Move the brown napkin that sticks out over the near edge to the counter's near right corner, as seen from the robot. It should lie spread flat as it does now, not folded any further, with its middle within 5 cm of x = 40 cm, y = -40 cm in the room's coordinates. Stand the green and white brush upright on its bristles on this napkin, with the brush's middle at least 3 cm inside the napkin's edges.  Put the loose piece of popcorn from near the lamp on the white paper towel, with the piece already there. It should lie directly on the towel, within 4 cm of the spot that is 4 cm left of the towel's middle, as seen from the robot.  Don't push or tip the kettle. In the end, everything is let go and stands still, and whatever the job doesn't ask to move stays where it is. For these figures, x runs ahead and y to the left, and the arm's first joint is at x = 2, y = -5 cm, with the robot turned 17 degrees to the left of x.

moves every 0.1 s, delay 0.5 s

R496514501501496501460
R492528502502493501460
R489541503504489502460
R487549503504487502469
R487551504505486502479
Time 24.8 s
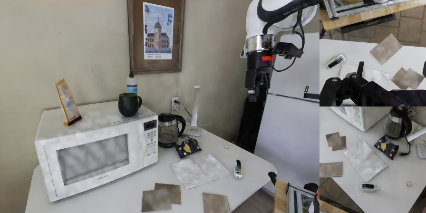C518 R587539382503597475421487440088e648470297

R491539504504488501488
R491539504504488501500
R491539505505487502500
R489544506505486502500
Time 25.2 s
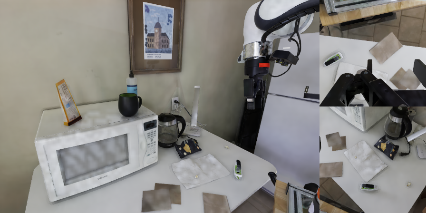C518 R584548382503597477425487435056e648470297

R492537505504488502500
R491539505504488502500
R490540506505487502500
R488545506505486502500
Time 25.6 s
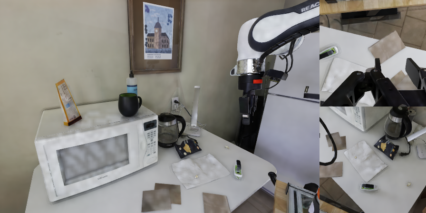C518 R581561382504598481433488427044e647469300

R491537505504488502500
R490539505503488502500
R490540506504487502500
R488545506504486502500
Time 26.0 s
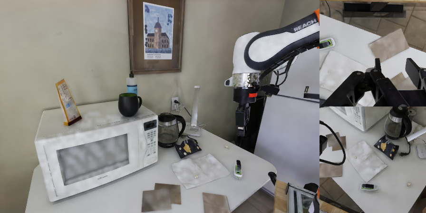C518 R578572383504599485441490420044e646468303

R490538505504488501500
R490540505503488501500
R489541506504487501500
R488546506504486502500
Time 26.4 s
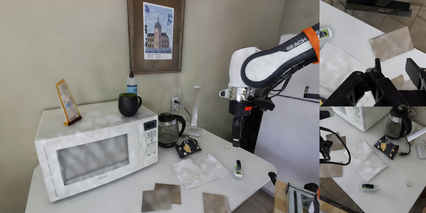C518 R575584384503599489450492414044e642465309

R491539505503488501500
R492541505503488501500
R491542506504487501500
R490547507505486502500
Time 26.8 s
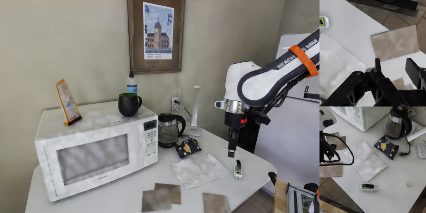C518 R572595384502600493460494409044e635462316

R492540505503488501500
R493542504502491500500
R493544505501494500500
R491547507501496500500
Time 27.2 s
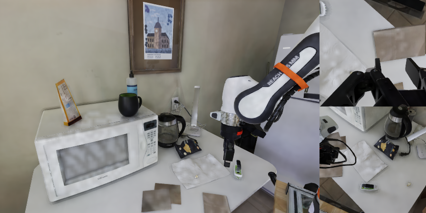C518 R569607385501600496470497405044e625461326

R493541508501497499500
R494539509502497498500
R493534509502497499500
R494530509502497499500
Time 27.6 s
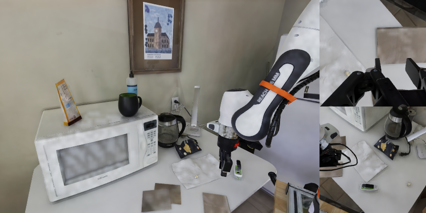C518 R567619385499600499479499402044e612462336

R496526509
R497521510
R497517509
R496514508
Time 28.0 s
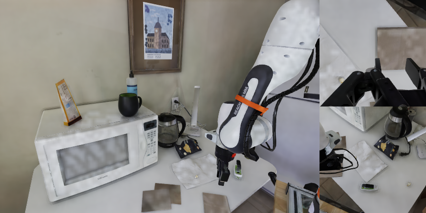C518 R565630385500600499480499402044e597466343

R496512507
R496512507
R496511507
R497509507
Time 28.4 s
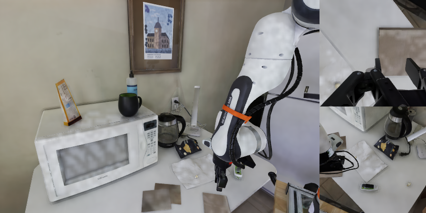C518 R565636385501600499481500402044e589470349

R498506507
R498504506
R497502506
R497501506
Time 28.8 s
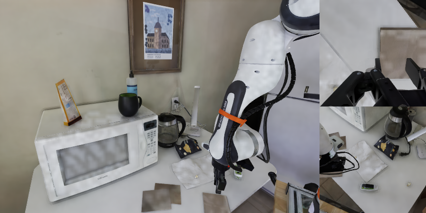C518 R564639385501600499482500402044e587472353

R497500506
R498500506
R498500505
R499500503
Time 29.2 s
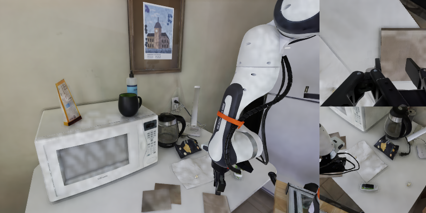C518 R564641385501600499481499402044e586474355

hold
hold
hold
hold
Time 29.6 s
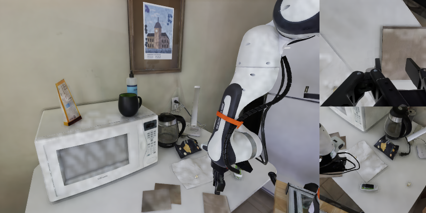C518 R564641386501600500482500402044e586474355

R500503500
R500506501
R500506501
R500508501
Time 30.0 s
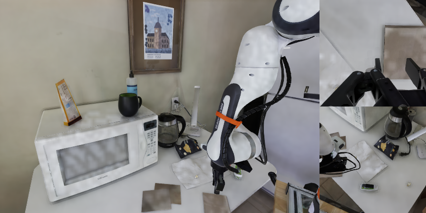C518 R564641387500600500482500402044e585474356

R499509501
R498510501
R498510501
R499510501
R499511501
R499511501
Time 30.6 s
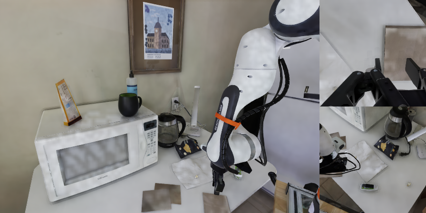C518 R564643387500600500482500402044e585476358

R499510501
R499510501
R499510501
R499510501
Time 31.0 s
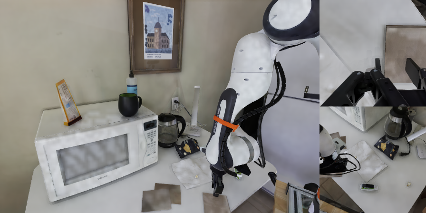C518 R563645387500600500482500402044e583478361

R499510501
R499511501
R499509501
R499510501
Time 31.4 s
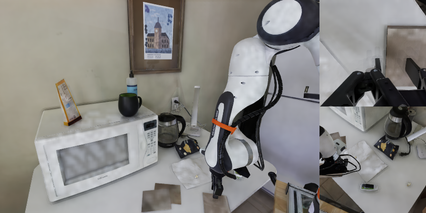C518 R563648387501600500482500402044e582481363

R500500500500500500500
hold
R500499500
hold
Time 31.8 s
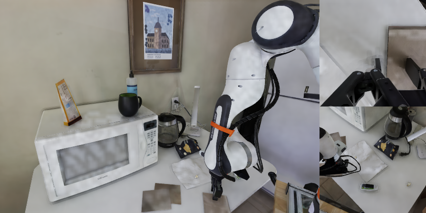C518 R563651387501600500481501402044e581483365

R500499500500500500460
R500499500500500500460
R500499500500500500460
R502501504500501500469
R502502501499501499479
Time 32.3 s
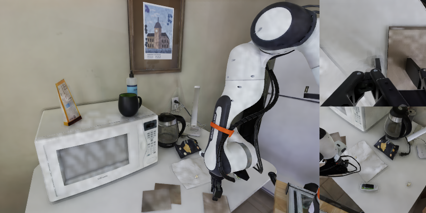C518 R563651387500600500481501402044e581483366

R502502499499500499489
R502502498499500499492
R502502498499500499491
R502501498499500499491
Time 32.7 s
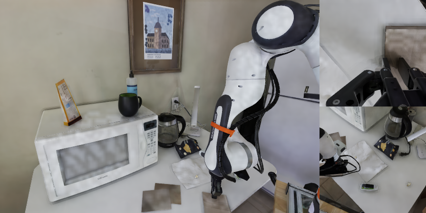C518 R563650388500600501481501402011e581483366

R502501498
R502501498
R502501498
R502501498
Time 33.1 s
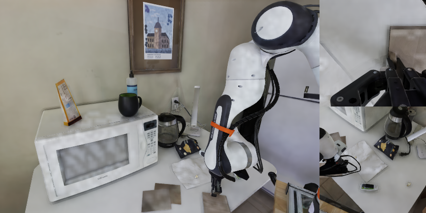C518 R563650388500600501482501402009e581483366

R502501498
R502501498
R502501498
R502501498
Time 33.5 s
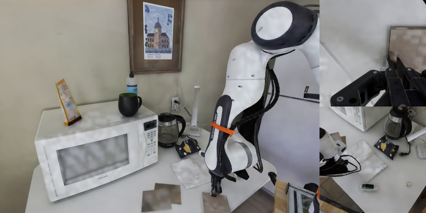C518 R563650388500600501482501402009e581482365

R502501498
R502501498
R502501498
R502501498
R501486497
R501472497
R501448496
R498426495
R495409491
R493424485500501504492
R494422478499502504492e603455446
R497420476498502504492
R499413479498503504492e631477448
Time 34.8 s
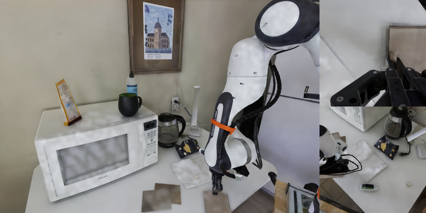C518 R565644390504600500482501402009e584477358

R498429484499503505492
R500426487499503506492
R504426489499502505492
R517431502500507504492
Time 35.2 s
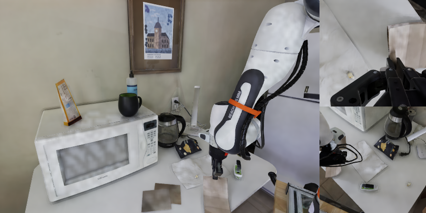C518 R563625390505600502484502401009e600465341

R526435515501512504492
R533453525502516503492
R536470529502517502492
R536484530501517501492
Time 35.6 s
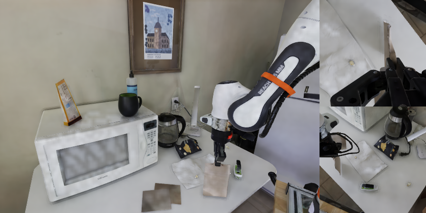C518 R563605388503600499482500402009e625461331

R526491522500513500492
R526494523500513500492
R527494527501513499492
R532495532501515499492
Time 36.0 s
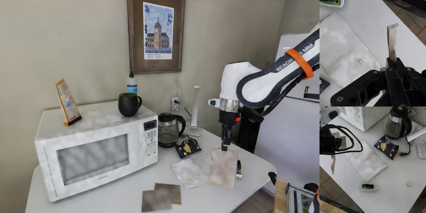C518 R571591395500600500470500405009e640463322

R526496527501512499492
R527496529501513499492
R527497530501513499492
R531497534501515499492
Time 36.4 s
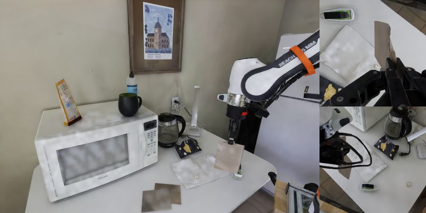C518 R580590402499600499457499410009e642464320

R525497529501512499492
R525497531501513500492
R525497532501513500492
R528497536501515500492
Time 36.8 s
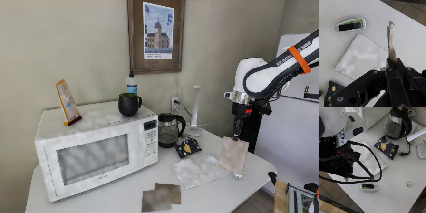C518 R589589409500600499445499416009e640463321

R521497530501513501492
R520499531501514501492
R521502533501515502492
R524504537501517502492
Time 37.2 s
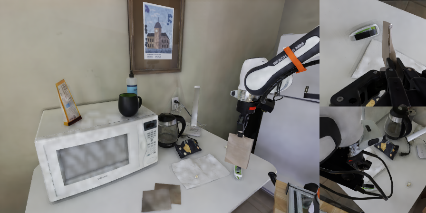C518 R599589417501600499435500424009e638463324

R519504530501513501492
R516513528502509501492
R513523527502505501492
R513530526501503501492
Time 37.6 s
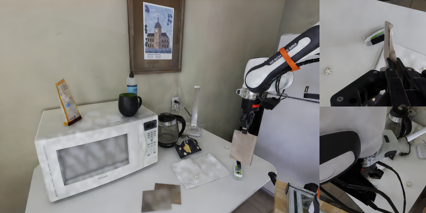C518 R608589425501600499426500433009e634462328

R515536526
R515539527
R514540527
R519539529502498499492
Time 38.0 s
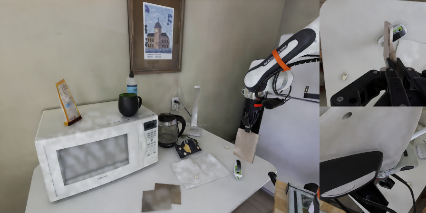C518 R615593432501600499418500443009e628462335

R524536531502498499492
R529535532502498499492
R522526526
R522525526
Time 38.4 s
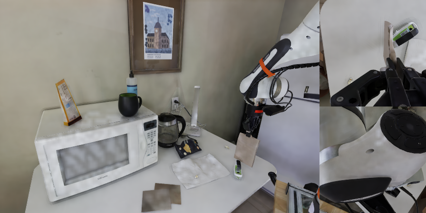C518 R621603437499600498416498445009e617464346

R521525528
R524527530502498502492
R519522526502498501492
R519526525
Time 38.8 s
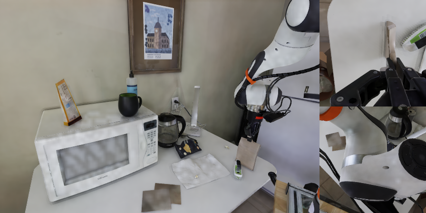C518 R629613443501600498417500445009e606470359

R517530526
R515531525502499503492
R518536526502499502492
R519539526503500502492
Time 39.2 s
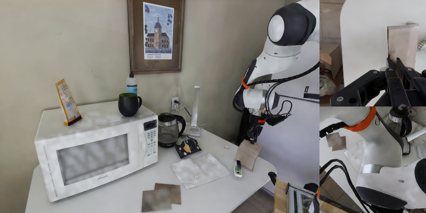C518 R637620449502600498417500444009e603476369

R516537526503500502492
R513535524503499502492
R510531522503499502492
R506527521503499503492
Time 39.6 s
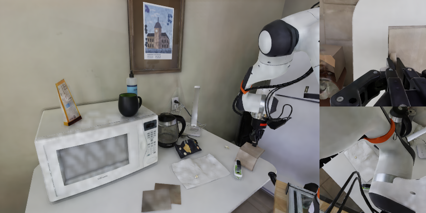C518 R644627453502600497417500444009e603483378

R503520518504500503492
R501516517504500503492
R499513515504500503492
R498511514504500503492
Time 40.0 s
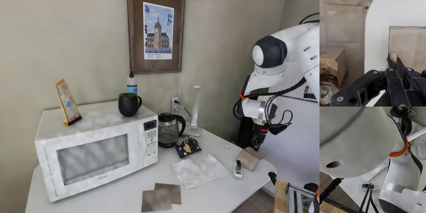C518 R650638457503600496417500444009e605491386

R498511513504500502492
R498510513504500502492
R498510512504500502492
R497510512504500503492
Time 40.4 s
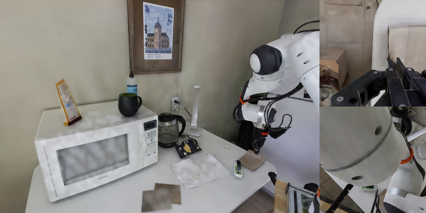C518 R653643459502600496417500444009e607496390

R497508511504500503492
R496505511504500503492
R495503510504500503492
R494501510504500503492
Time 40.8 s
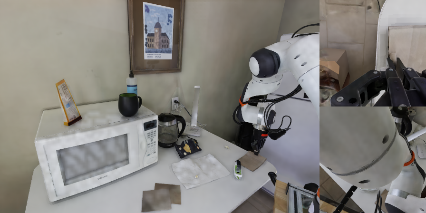C518 R654646460503600496417500444009e607499392

R494500510504500503492
R494500509504500503492
R495500507504500502492
R497500504
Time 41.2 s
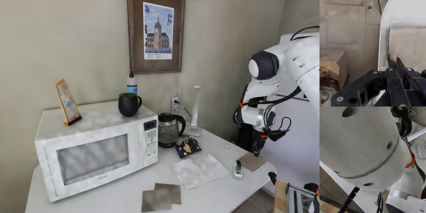C518 R654648460503600496417500444009e608501393

R498499502
R499498500
R499498500
R499498499
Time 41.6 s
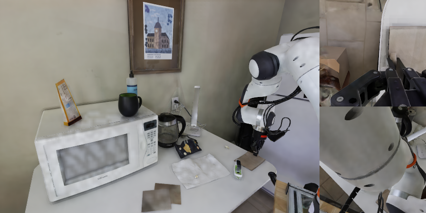C518 R653648462501600499417500444009e609501393

R499498499
R499498499
R499498499
R499498499
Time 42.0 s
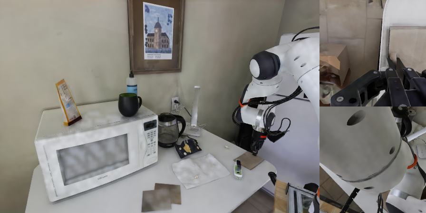C518 R653648463501600500417501444009e609501393

R499498499
R499499498
R499499498
R499500497
R500500497
R500500497
R500500498
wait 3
R500500500499500500540
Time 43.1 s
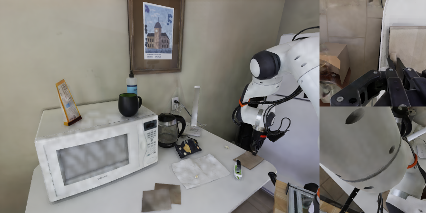C518 R653648463500600500417501444009e609501393

R500500500499500500540
R500500500499500500540
R500500500499500500530
R500500500499500500521
R500500500499500500512
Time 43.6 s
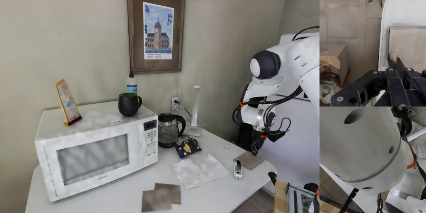C518 R653648463500600500417500444010e609500393

hold
hold
hold
hold
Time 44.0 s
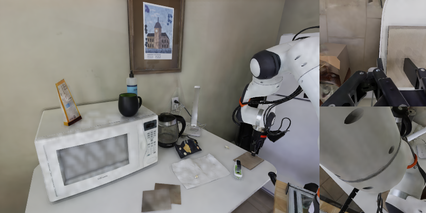C518 R653648463500600500417500444048e609500393

hold
hold
hold
hold
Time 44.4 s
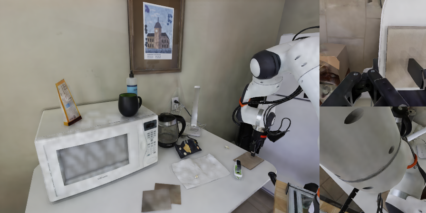C518 R653648462500600500417500444051e609500393

R500486500500503500500
R500472500500506500500
R497449499500511500500
R494431496501515500500
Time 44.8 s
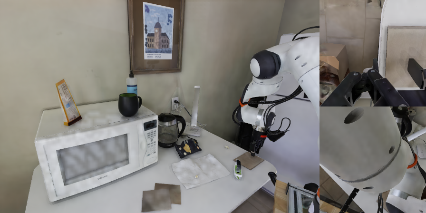C518 R653648463500600500418500443051e609500393

R481434484501520501500
R470443472501523501500
R460465461500524502500
R456483455500523501500
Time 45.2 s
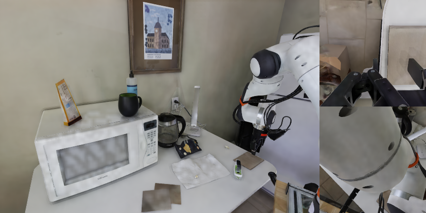C518 R654643464501600499415500447051e608497390

R460494457500520501500
R464498460501519500500
R467498463502520499500
R469497466502519499500
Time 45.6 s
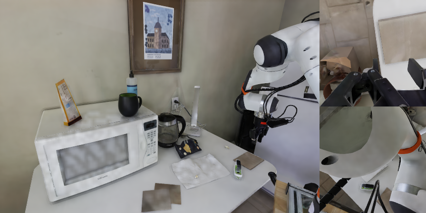C518 R649624462501600500406501466051e604487381

R467496466503519499500
R466495466503519499500
R468495467503519499500
R467495467503519499500
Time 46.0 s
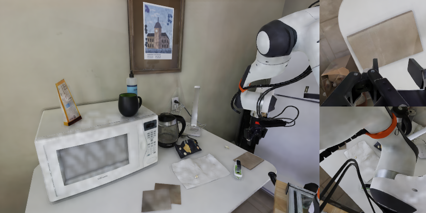C518 R637624451499600497401499485051e600480373

R468495467503519499500
R470495469503518499500
R478496477503513500500
R482496481504511500500
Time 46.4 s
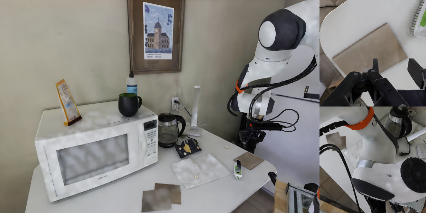C518 R627623442500600497400500504051e597476366

R486496485504510500500
R488495486503509500500
R489496487503508500500
R490496490503507500500
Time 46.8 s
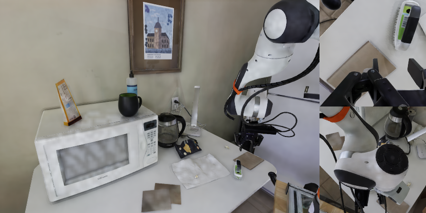C518 R617623433500600497402501521051e595473360

R492496492504506500500
R493497493504505499500
R494497494504505499500
R493497494503505500500
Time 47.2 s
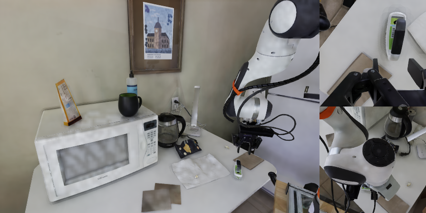C518 R612623429500600497405501530051e595471356

R495497495503504500500
R497497497503503500500
R499497499503502500500
R500497500504501500500
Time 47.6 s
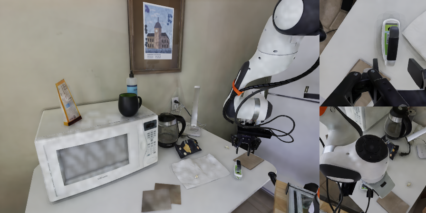C518 R610623426500600497406501535051e595470354

R501497501504500500500
R501497501504500500500
R501497501503500500500
R500498500
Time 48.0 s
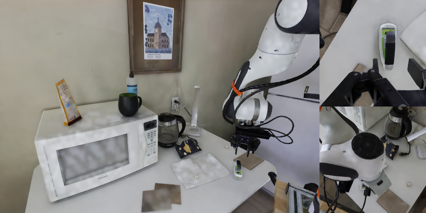C518 R608623425500600497407501538051e595469353

hold
hold
hold
hold
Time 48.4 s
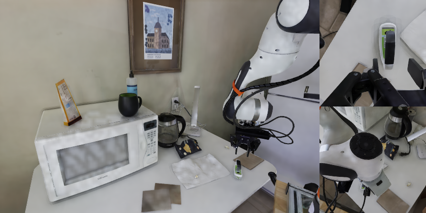C518 R608622425500600498408501538051e596469352

hold
hold
R500511501
R499522502
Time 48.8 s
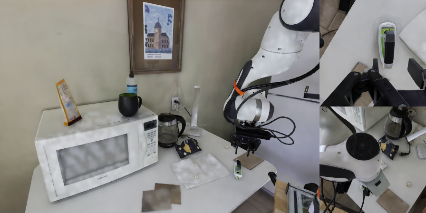C518 R608622425500600500408500538051e597468352

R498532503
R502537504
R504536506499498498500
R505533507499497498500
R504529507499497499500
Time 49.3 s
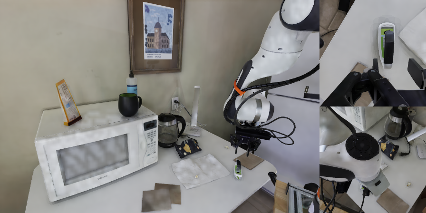C518 R607623424499600500408499539051e596469353

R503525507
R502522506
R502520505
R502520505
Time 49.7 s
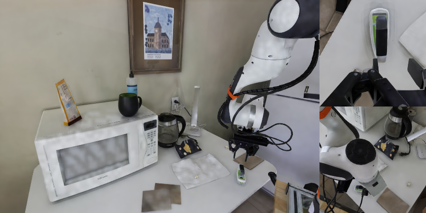C518 R606630424499600500408499539051e592473358

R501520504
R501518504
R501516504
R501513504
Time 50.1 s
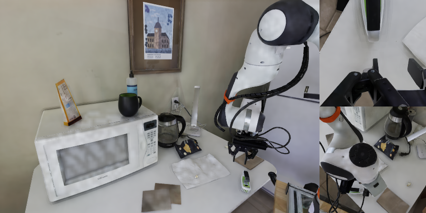C518 R607634424500600500408500539051e590476362

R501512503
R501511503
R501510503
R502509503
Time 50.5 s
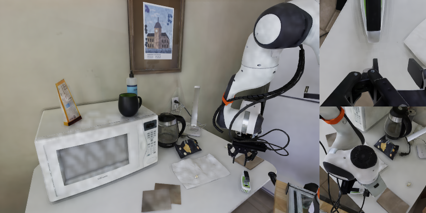C518 R607637425500600500408500538051e589478364

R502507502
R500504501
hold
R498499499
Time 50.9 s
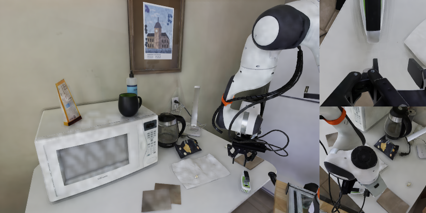C518 R607638425500600500408500538051e588479366

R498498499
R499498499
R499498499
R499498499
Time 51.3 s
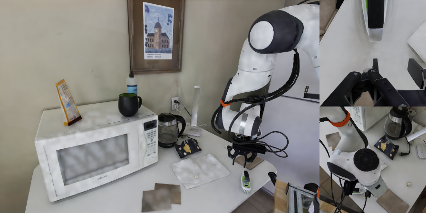C518 R608640426500600499407501537051e588480368

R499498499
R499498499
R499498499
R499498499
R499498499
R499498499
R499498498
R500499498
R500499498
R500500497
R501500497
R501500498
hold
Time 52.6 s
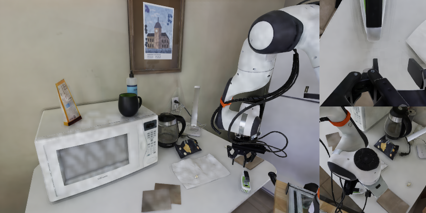C518 R607640426500600500407500537051e587480368

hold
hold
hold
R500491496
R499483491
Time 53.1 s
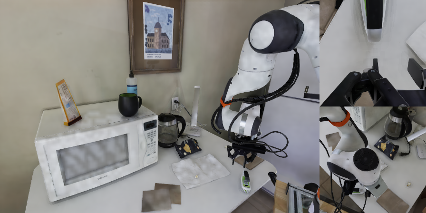C518 R607640425500600499407500537051e588480367

R498475479
R496470467
R494477455500502500500
R493485451
R495491457
R498500468502502498500
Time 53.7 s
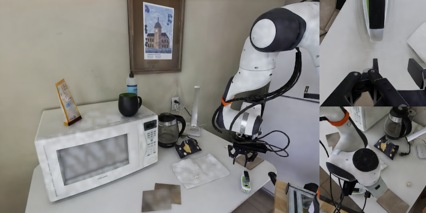C518 R608637424500600500407500537051e589478364

R499506479503502498500
R499509487503502498500
R502509494503501497500
R506510500502500497500
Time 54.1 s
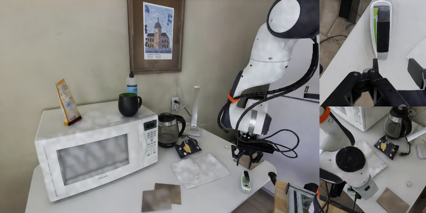C518 R606632411498600497407499537051e593472357

R508511504502500497500
R508513506502500496500
R508515509502500496500
R507516510502500496500
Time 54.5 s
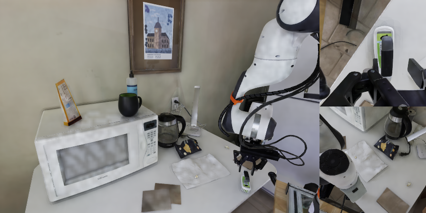C518 R604634403497600498408498539051e595470355

R507517511502499496500
R507514511502499495500
R507512511501500495500e485513514
R506509510501500495500
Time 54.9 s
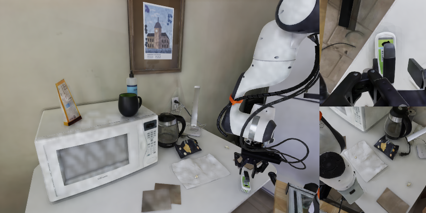C518 R604635402496600498408497539051e595471357

R506507509501500496500
R505506508501500496500
R505506508501500496500
R505505507501500496500
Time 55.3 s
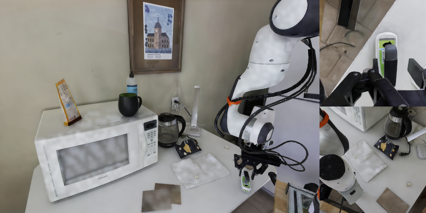C518 R605638402497600499408497538051e593473359

R504505505501500497500
R502503503
hold
hold
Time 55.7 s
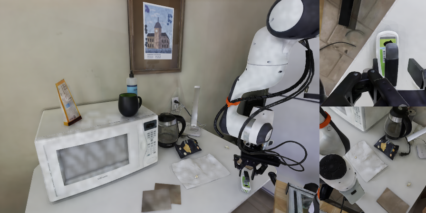C518 R605639403498600499408498538051e592474360

R498499499
R498498499
R499498499
R499498499
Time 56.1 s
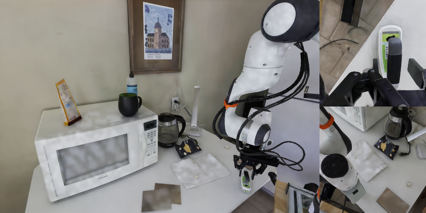C518 R607640404501600499408501538051e590475362

R499498499
R499498499
R499498499
R499498499
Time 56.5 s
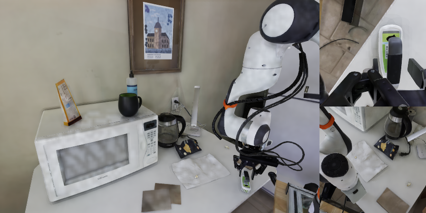C518 R606640405501600500408501538051e590476362

R500498499
R500498499
R500498499
R500499499
R501499498
R501500498
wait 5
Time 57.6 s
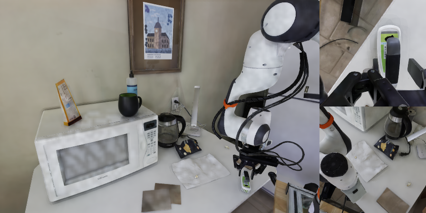C518 R606640404500600500408500538051e590475362

hold
hold
hold
R500500501500500500460
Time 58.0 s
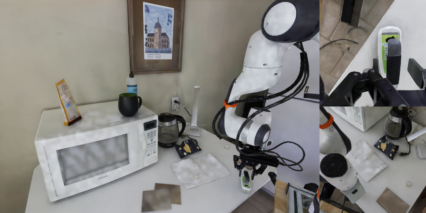C518 R606640404500600500408500538051e590475362

R500500501500500500460
R500500501500500500460
R500500501500500500463
R500500501500500500473
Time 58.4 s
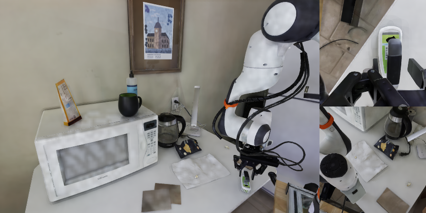C518 R606640404500600500408500538051e590475362

R500500501500500500481
R500500501500500500481
R500500501500500500481
hold
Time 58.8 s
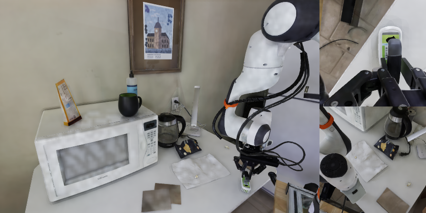C518 R606640404500600500408500538020e591475362

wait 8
R501488501
R502476502
R508464512
R510457517499502502490
R513467521499503503490
R515480523498503504490
R517493526498503503490
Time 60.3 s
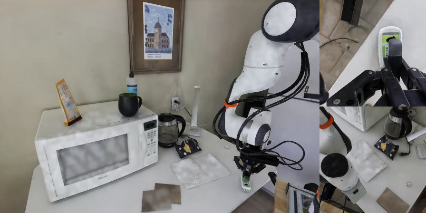C518 R608638407502600500407502537020e592474360

R521499533497501501490
R525502538
R528505541497499499490
R529507542497499499490
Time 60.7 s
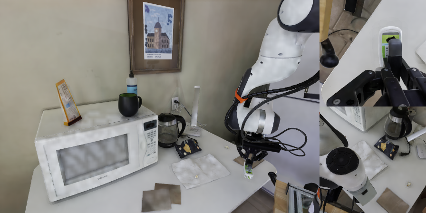C518 R614627415501600502407500537020e597469354

R528509542497499499490
R526510542496499499490
R525512542497499499490
R524513543497498499490
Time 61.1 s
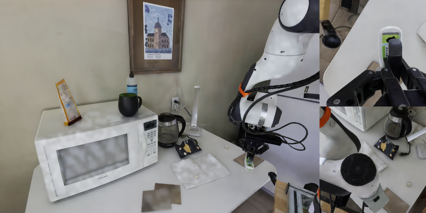C518 R621625425499600503408498540020e600470357

R522514541497499500490
R514514531497499500490
R508522522497499500490
R502529514497499501490
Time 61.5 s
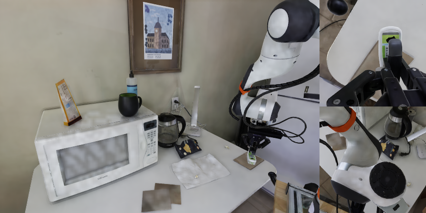C518 R630624438500600502408499540020e599474364

R498533510497499501490
R498532508497499501490
R498527507
R497524506
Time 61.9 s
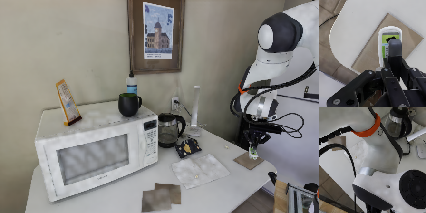C518 R638625448501600502408500539020e598479372

R496521504
R496520503
R496520503
R496520503
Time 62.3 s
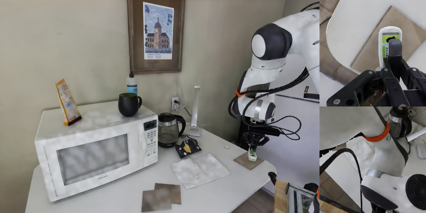C518 R638631449501600501408501539020e597484377

R496519503
R496516502
R496513502
R496511502
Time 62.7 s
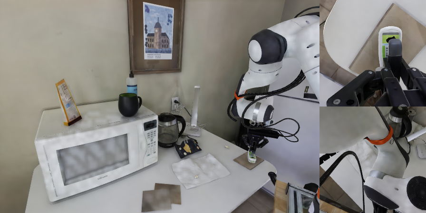C518 R639635450501600500408501539020e597487379

R496510502
R496510502
R497509501
R499507501
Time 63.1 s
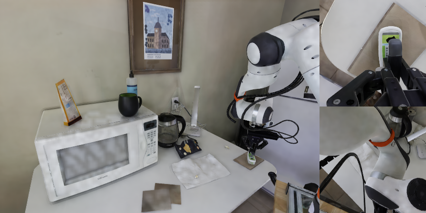C518 R639637450501600500408501539020e597488381

R500504501
hold
hold
hold
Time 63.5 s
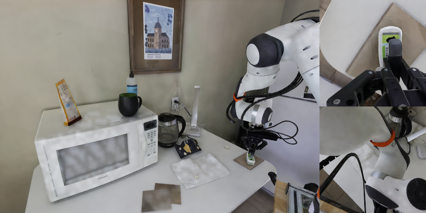C518 R638638450500600500408500538020e597489381

R500501500500500500531
R500501500500500500531
R500500500500500500531
R500500500500500500522
R500499500500500500512
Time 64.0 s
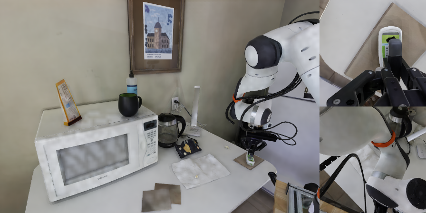C518 R638639451500600500408500538020e596490382

R500498499
R500498499
R500498499
R500498499
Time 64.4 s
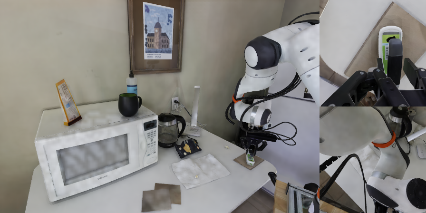C518 R638640451500600499408500538047e596490383

R500498499
R500498499
R500498499
R500498499
R500485499
R500472499
R496454503
R490440504
R479449512498506501500
R472463520498510502500
R471480523497512501500
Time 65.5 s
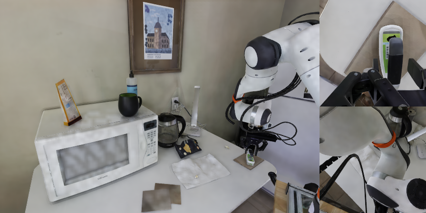C518 R639638452501600501408500538050e596489381

R474494529496512500500
R477502534495513498500
R481508536495512497500
R481519537495512497500
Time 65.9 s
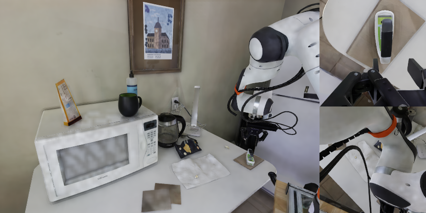C518 R636623458500600503408498540050e596484376

R481527536496511497500
R482531534496510497500
R487528526496508498500
R490527522496507499500
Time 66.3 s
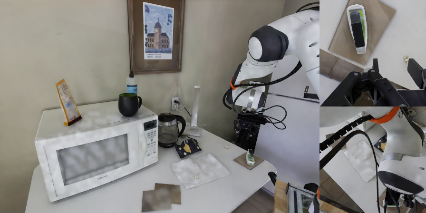C518 R628620468497600503413496550050e594486377

R491524518497507500500
R491522516497506500500
R491520514497506500500
R491518511497505500500e502518513
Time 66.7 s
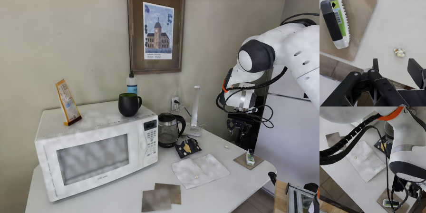C518 R623625477500600503417498556050e590493382

R492516510497505501500e502516511
R493514508497505501500
R495513507497504500500
R494513507497504500500
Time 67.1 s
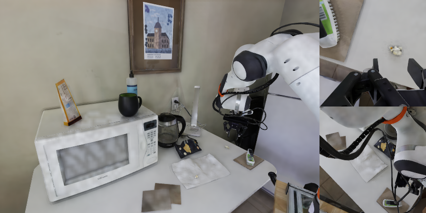C518 R622630481501600502419499559050e588499386

R493513505497504500500
R493511503497504500500
R494509502497503500500
R495507501497503500500
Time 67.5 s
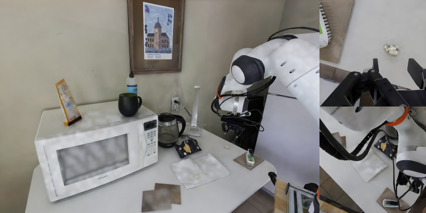C518 R621633484500600502421499561050e589502388

R495506500497503501500
R495506499497503501500
R496506499497503501500
R496506499498502500500
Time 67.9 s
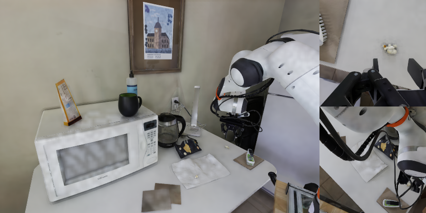C518 R620634485501600502422499562050e589504389

R498505500
R499503500
hold
hold
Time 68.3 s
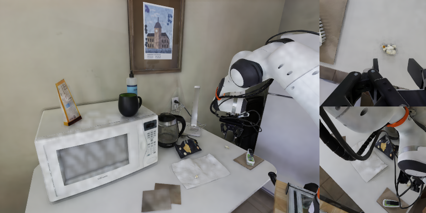C518 R619635485500600501422499563050e589505390

R501498499
R501498499
R501498499
R501498499
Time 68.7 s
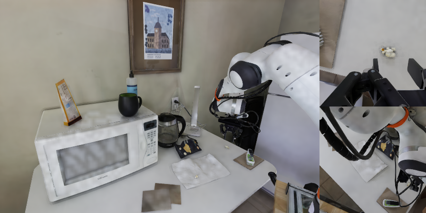C518 R619637485500600500423500564050e588506390

R501498499
R501498499
R501498499
R501498499
R501498499
R500498499
R500498499
R500498499
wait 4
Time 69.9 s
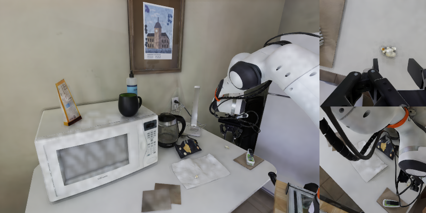C518 R619636486500600500423500564050e588506390

R500500498
R500501498
R499511499
R498520500499499500500
R498520501
R498525503
R500527505
R500527508
R500525511
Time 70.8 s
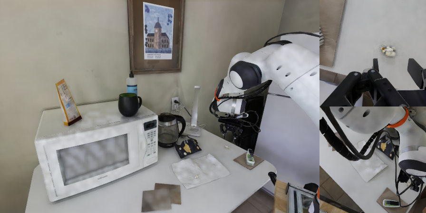C518 R619637485500600500423500564050e588506390

R500523513503499500500
R500522514504499500500
R500521514504499500500
R500521514504499500500
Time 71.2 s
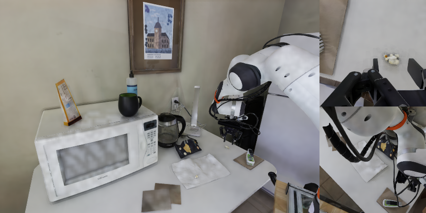C518 R618641483500600497423502564050e588508391

R500520514504499500500
R499519514504499501500
R499516514504500501500
R499513513504500501500
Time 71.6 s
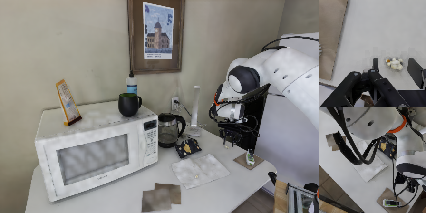C518 R618645483500600496423503563050e589511393

R499511513504499501500
R499511513504499501500
R499511513504499501500
R500510511503499500500
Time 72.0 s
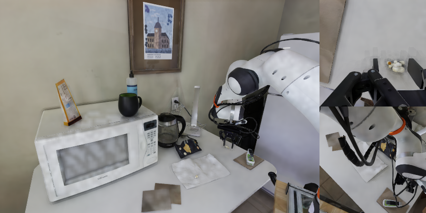C518 R618648483501600496422503563050e589512393

R501508507
R501504504
R500501502
hold
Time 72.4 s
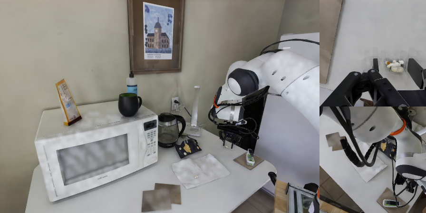C518 R618648484500600498423501563050e589514394

R499498499
R500498498
R500498498
R500498498
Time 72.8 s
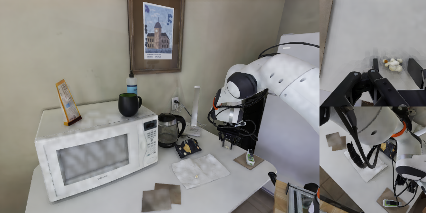C518 R618651486500600500422501563050e589516395

R500498498
R500498498
R500498498
R500498498
R500498498
R500498498
R500498498
R500498498
R500498498
R500498498
R500499498
R500499498
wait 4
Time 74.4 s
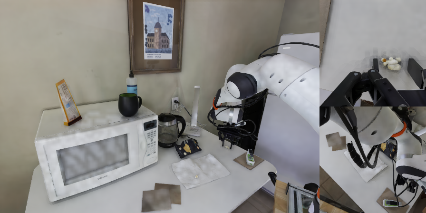C518 R618650486500600500422500563050e589516395

hold
R499500499500500500460
R499500499500500500460
R499500499500500500460
R499500500500500500463
R499500500500500500473
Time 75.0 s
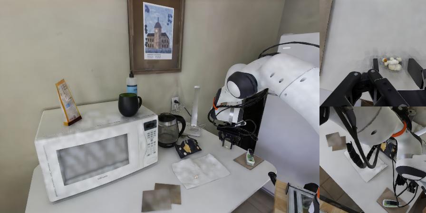C518 R618650486500600500422500563050e589516395

R500500500500500500477
R500500500500500500477
R500500500500500500477
hold
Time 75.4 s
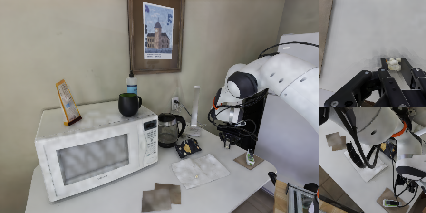C518 R618650486500600500422500563023e589515395

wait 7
R499488499
R497476497
R489461489500498500490
R480449480499497500490
R471458470499493500490
R465470463498491500490
R464483459498489500490
R479492469499491498490
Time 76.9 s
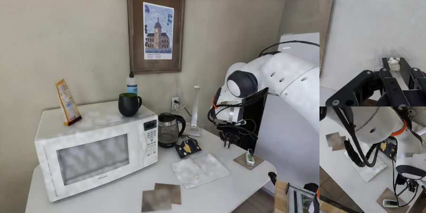C518 R618646486500600501422500563023e588512392

R482496472500491498490
R481497473501490498490
R476497471501489498490
R481497479502491498490
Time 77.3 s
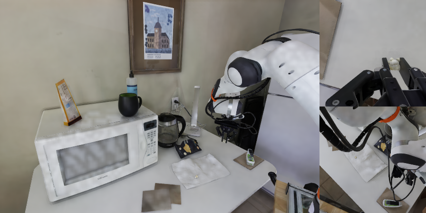C518 R606636479498600500418499557023e584502386

R477496479502491498490
R475496477502490498490
R471496474502489499490
R478496481502492499490e502485487
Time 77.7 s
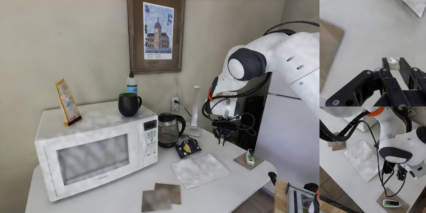C518 R599636469499600498413500549023e581497380

R477496480502491499490
R476495479502491499490
R472495476502490499490
R478495482502492499490
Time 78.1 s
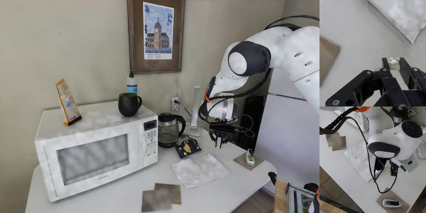C518 R591636462499600498409500541023e578493375

R476495481502491499490
R475496480503490499490
R471496477503489499490
R478496483503492499490
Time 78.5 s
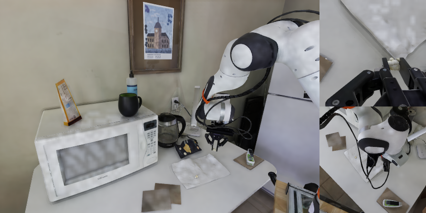C518 R582636454499600498406500533023e577490371

R476496482502491499490
R475496481502491500490
R470496479503490500490
R477496486503492500490
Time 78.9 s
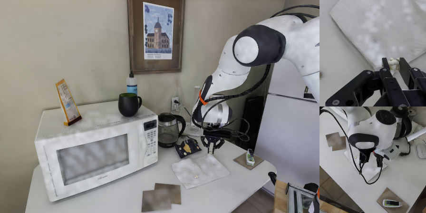C518 R574636446500600498403500524023e576487366

R476497484503491499490
R474500482503490499490
R470501479503488499490
R477501486503491500490
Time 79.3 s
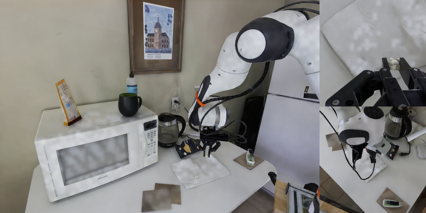C518 R565636438499600497401500516023e574485362

R481508490503493500490
R486513494503495500490
R488517497502496500490
R490516501502498500490
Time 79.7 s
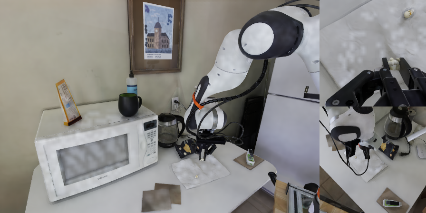C518 R557636430500600497400500506023e573483358

R493519505
R495520509
R497520511
R496519513
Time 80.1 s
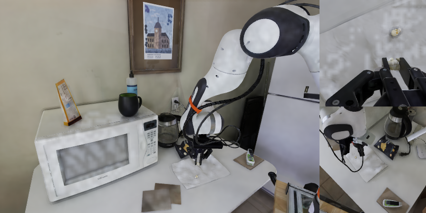C518 R551638424500600498400500499023e571484357

R495518514
R494517515
R494517515
R494517515
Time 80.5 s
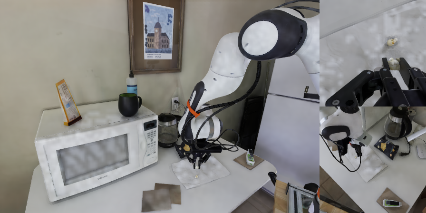C518 R550642421500600497400500497023e570485357

R494514515
R495511515
R495509515
R495508515
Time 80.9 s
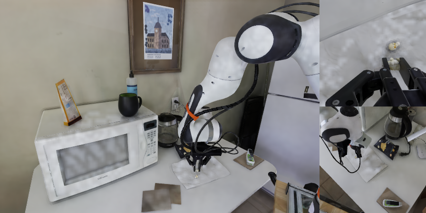C518 R550645421501600497400501497023e568487358

R495507515
R495507515
R497507513
R498506509
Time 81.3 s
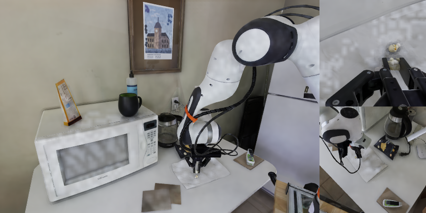C518 R550647421501600497400501497023e568488359

R499504505
R499502502
hold
R499498498
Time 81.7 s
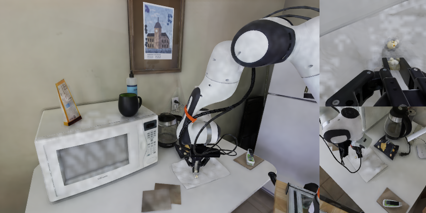C518 R549648423500600499400500498023e567490360

R500497498
R500497498
R500497498
R501497498
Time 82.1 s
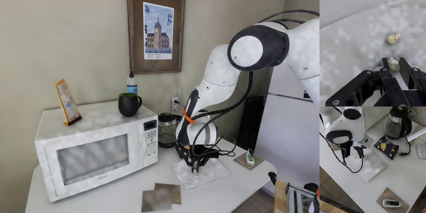C518 R548649425500600500400500498023e566491361

R501497498
R500497498
R501497498
R501497498
R501498498
R501498498
R502499498
R501499498
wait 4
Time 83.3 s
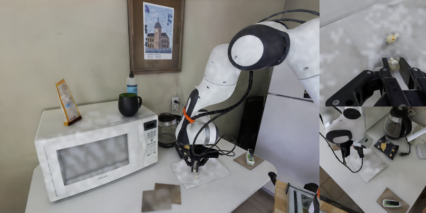C518 R548649425500600500400500498023e567491361

R500501500500499499528
R500501500500500499528
R501501501500500499528
R501501501500500499519
R502501501500500500510
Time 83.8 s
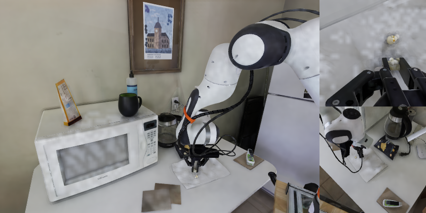C518 R548648424500600499400500498023e567491361

R501501501
hold
hold
hold
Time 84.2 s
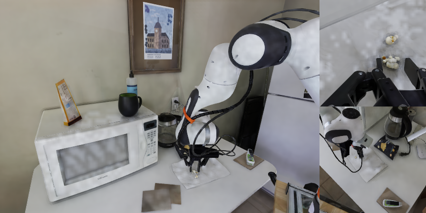C518 R548648424500600500400500498050e566491361

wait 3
R501490501
R500478501
R500459500
R498442497
R497431492
R496427487
R497446485498502501500
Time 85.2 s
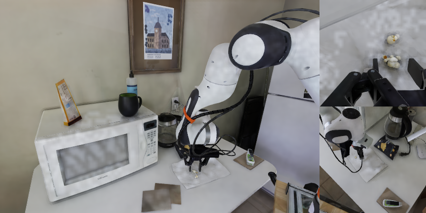C518 R549648425500600500400500498051e567489359

R499467484498502501500
R500486485498502500500
R502496488
R501499491
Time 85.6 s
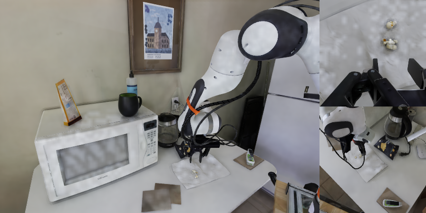C518 R549632429501600502400501496051e572482354

R499498494
R498497496
R498497497
R499497499
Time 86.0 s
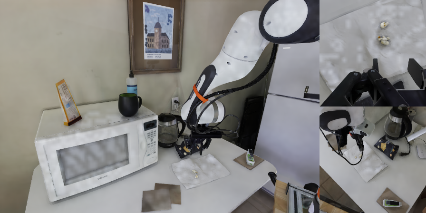C518 R549624426499600501400499497051e577476349

R500498500
hold
hold
hold
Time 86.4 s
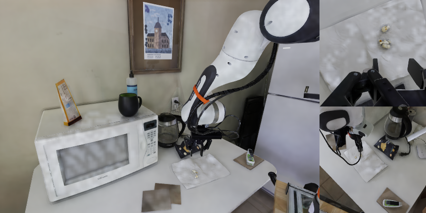C518 R548624425501600500400501498051e577475349

hold
hold
hold
hold
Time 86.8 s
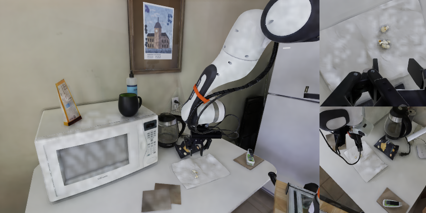C518 R548623425500600500400500498051e578475348

hold
hold
hold
hold
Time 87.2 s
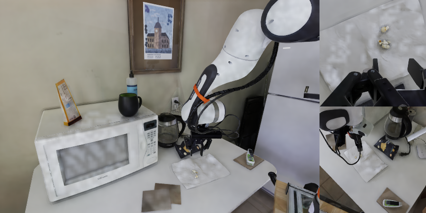C518 R548624424500600500400500498051e578475348

hold
hold
hold
hold
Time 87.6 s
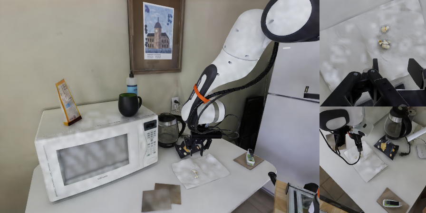C518 R548624424500600500400500498051e578475348

done
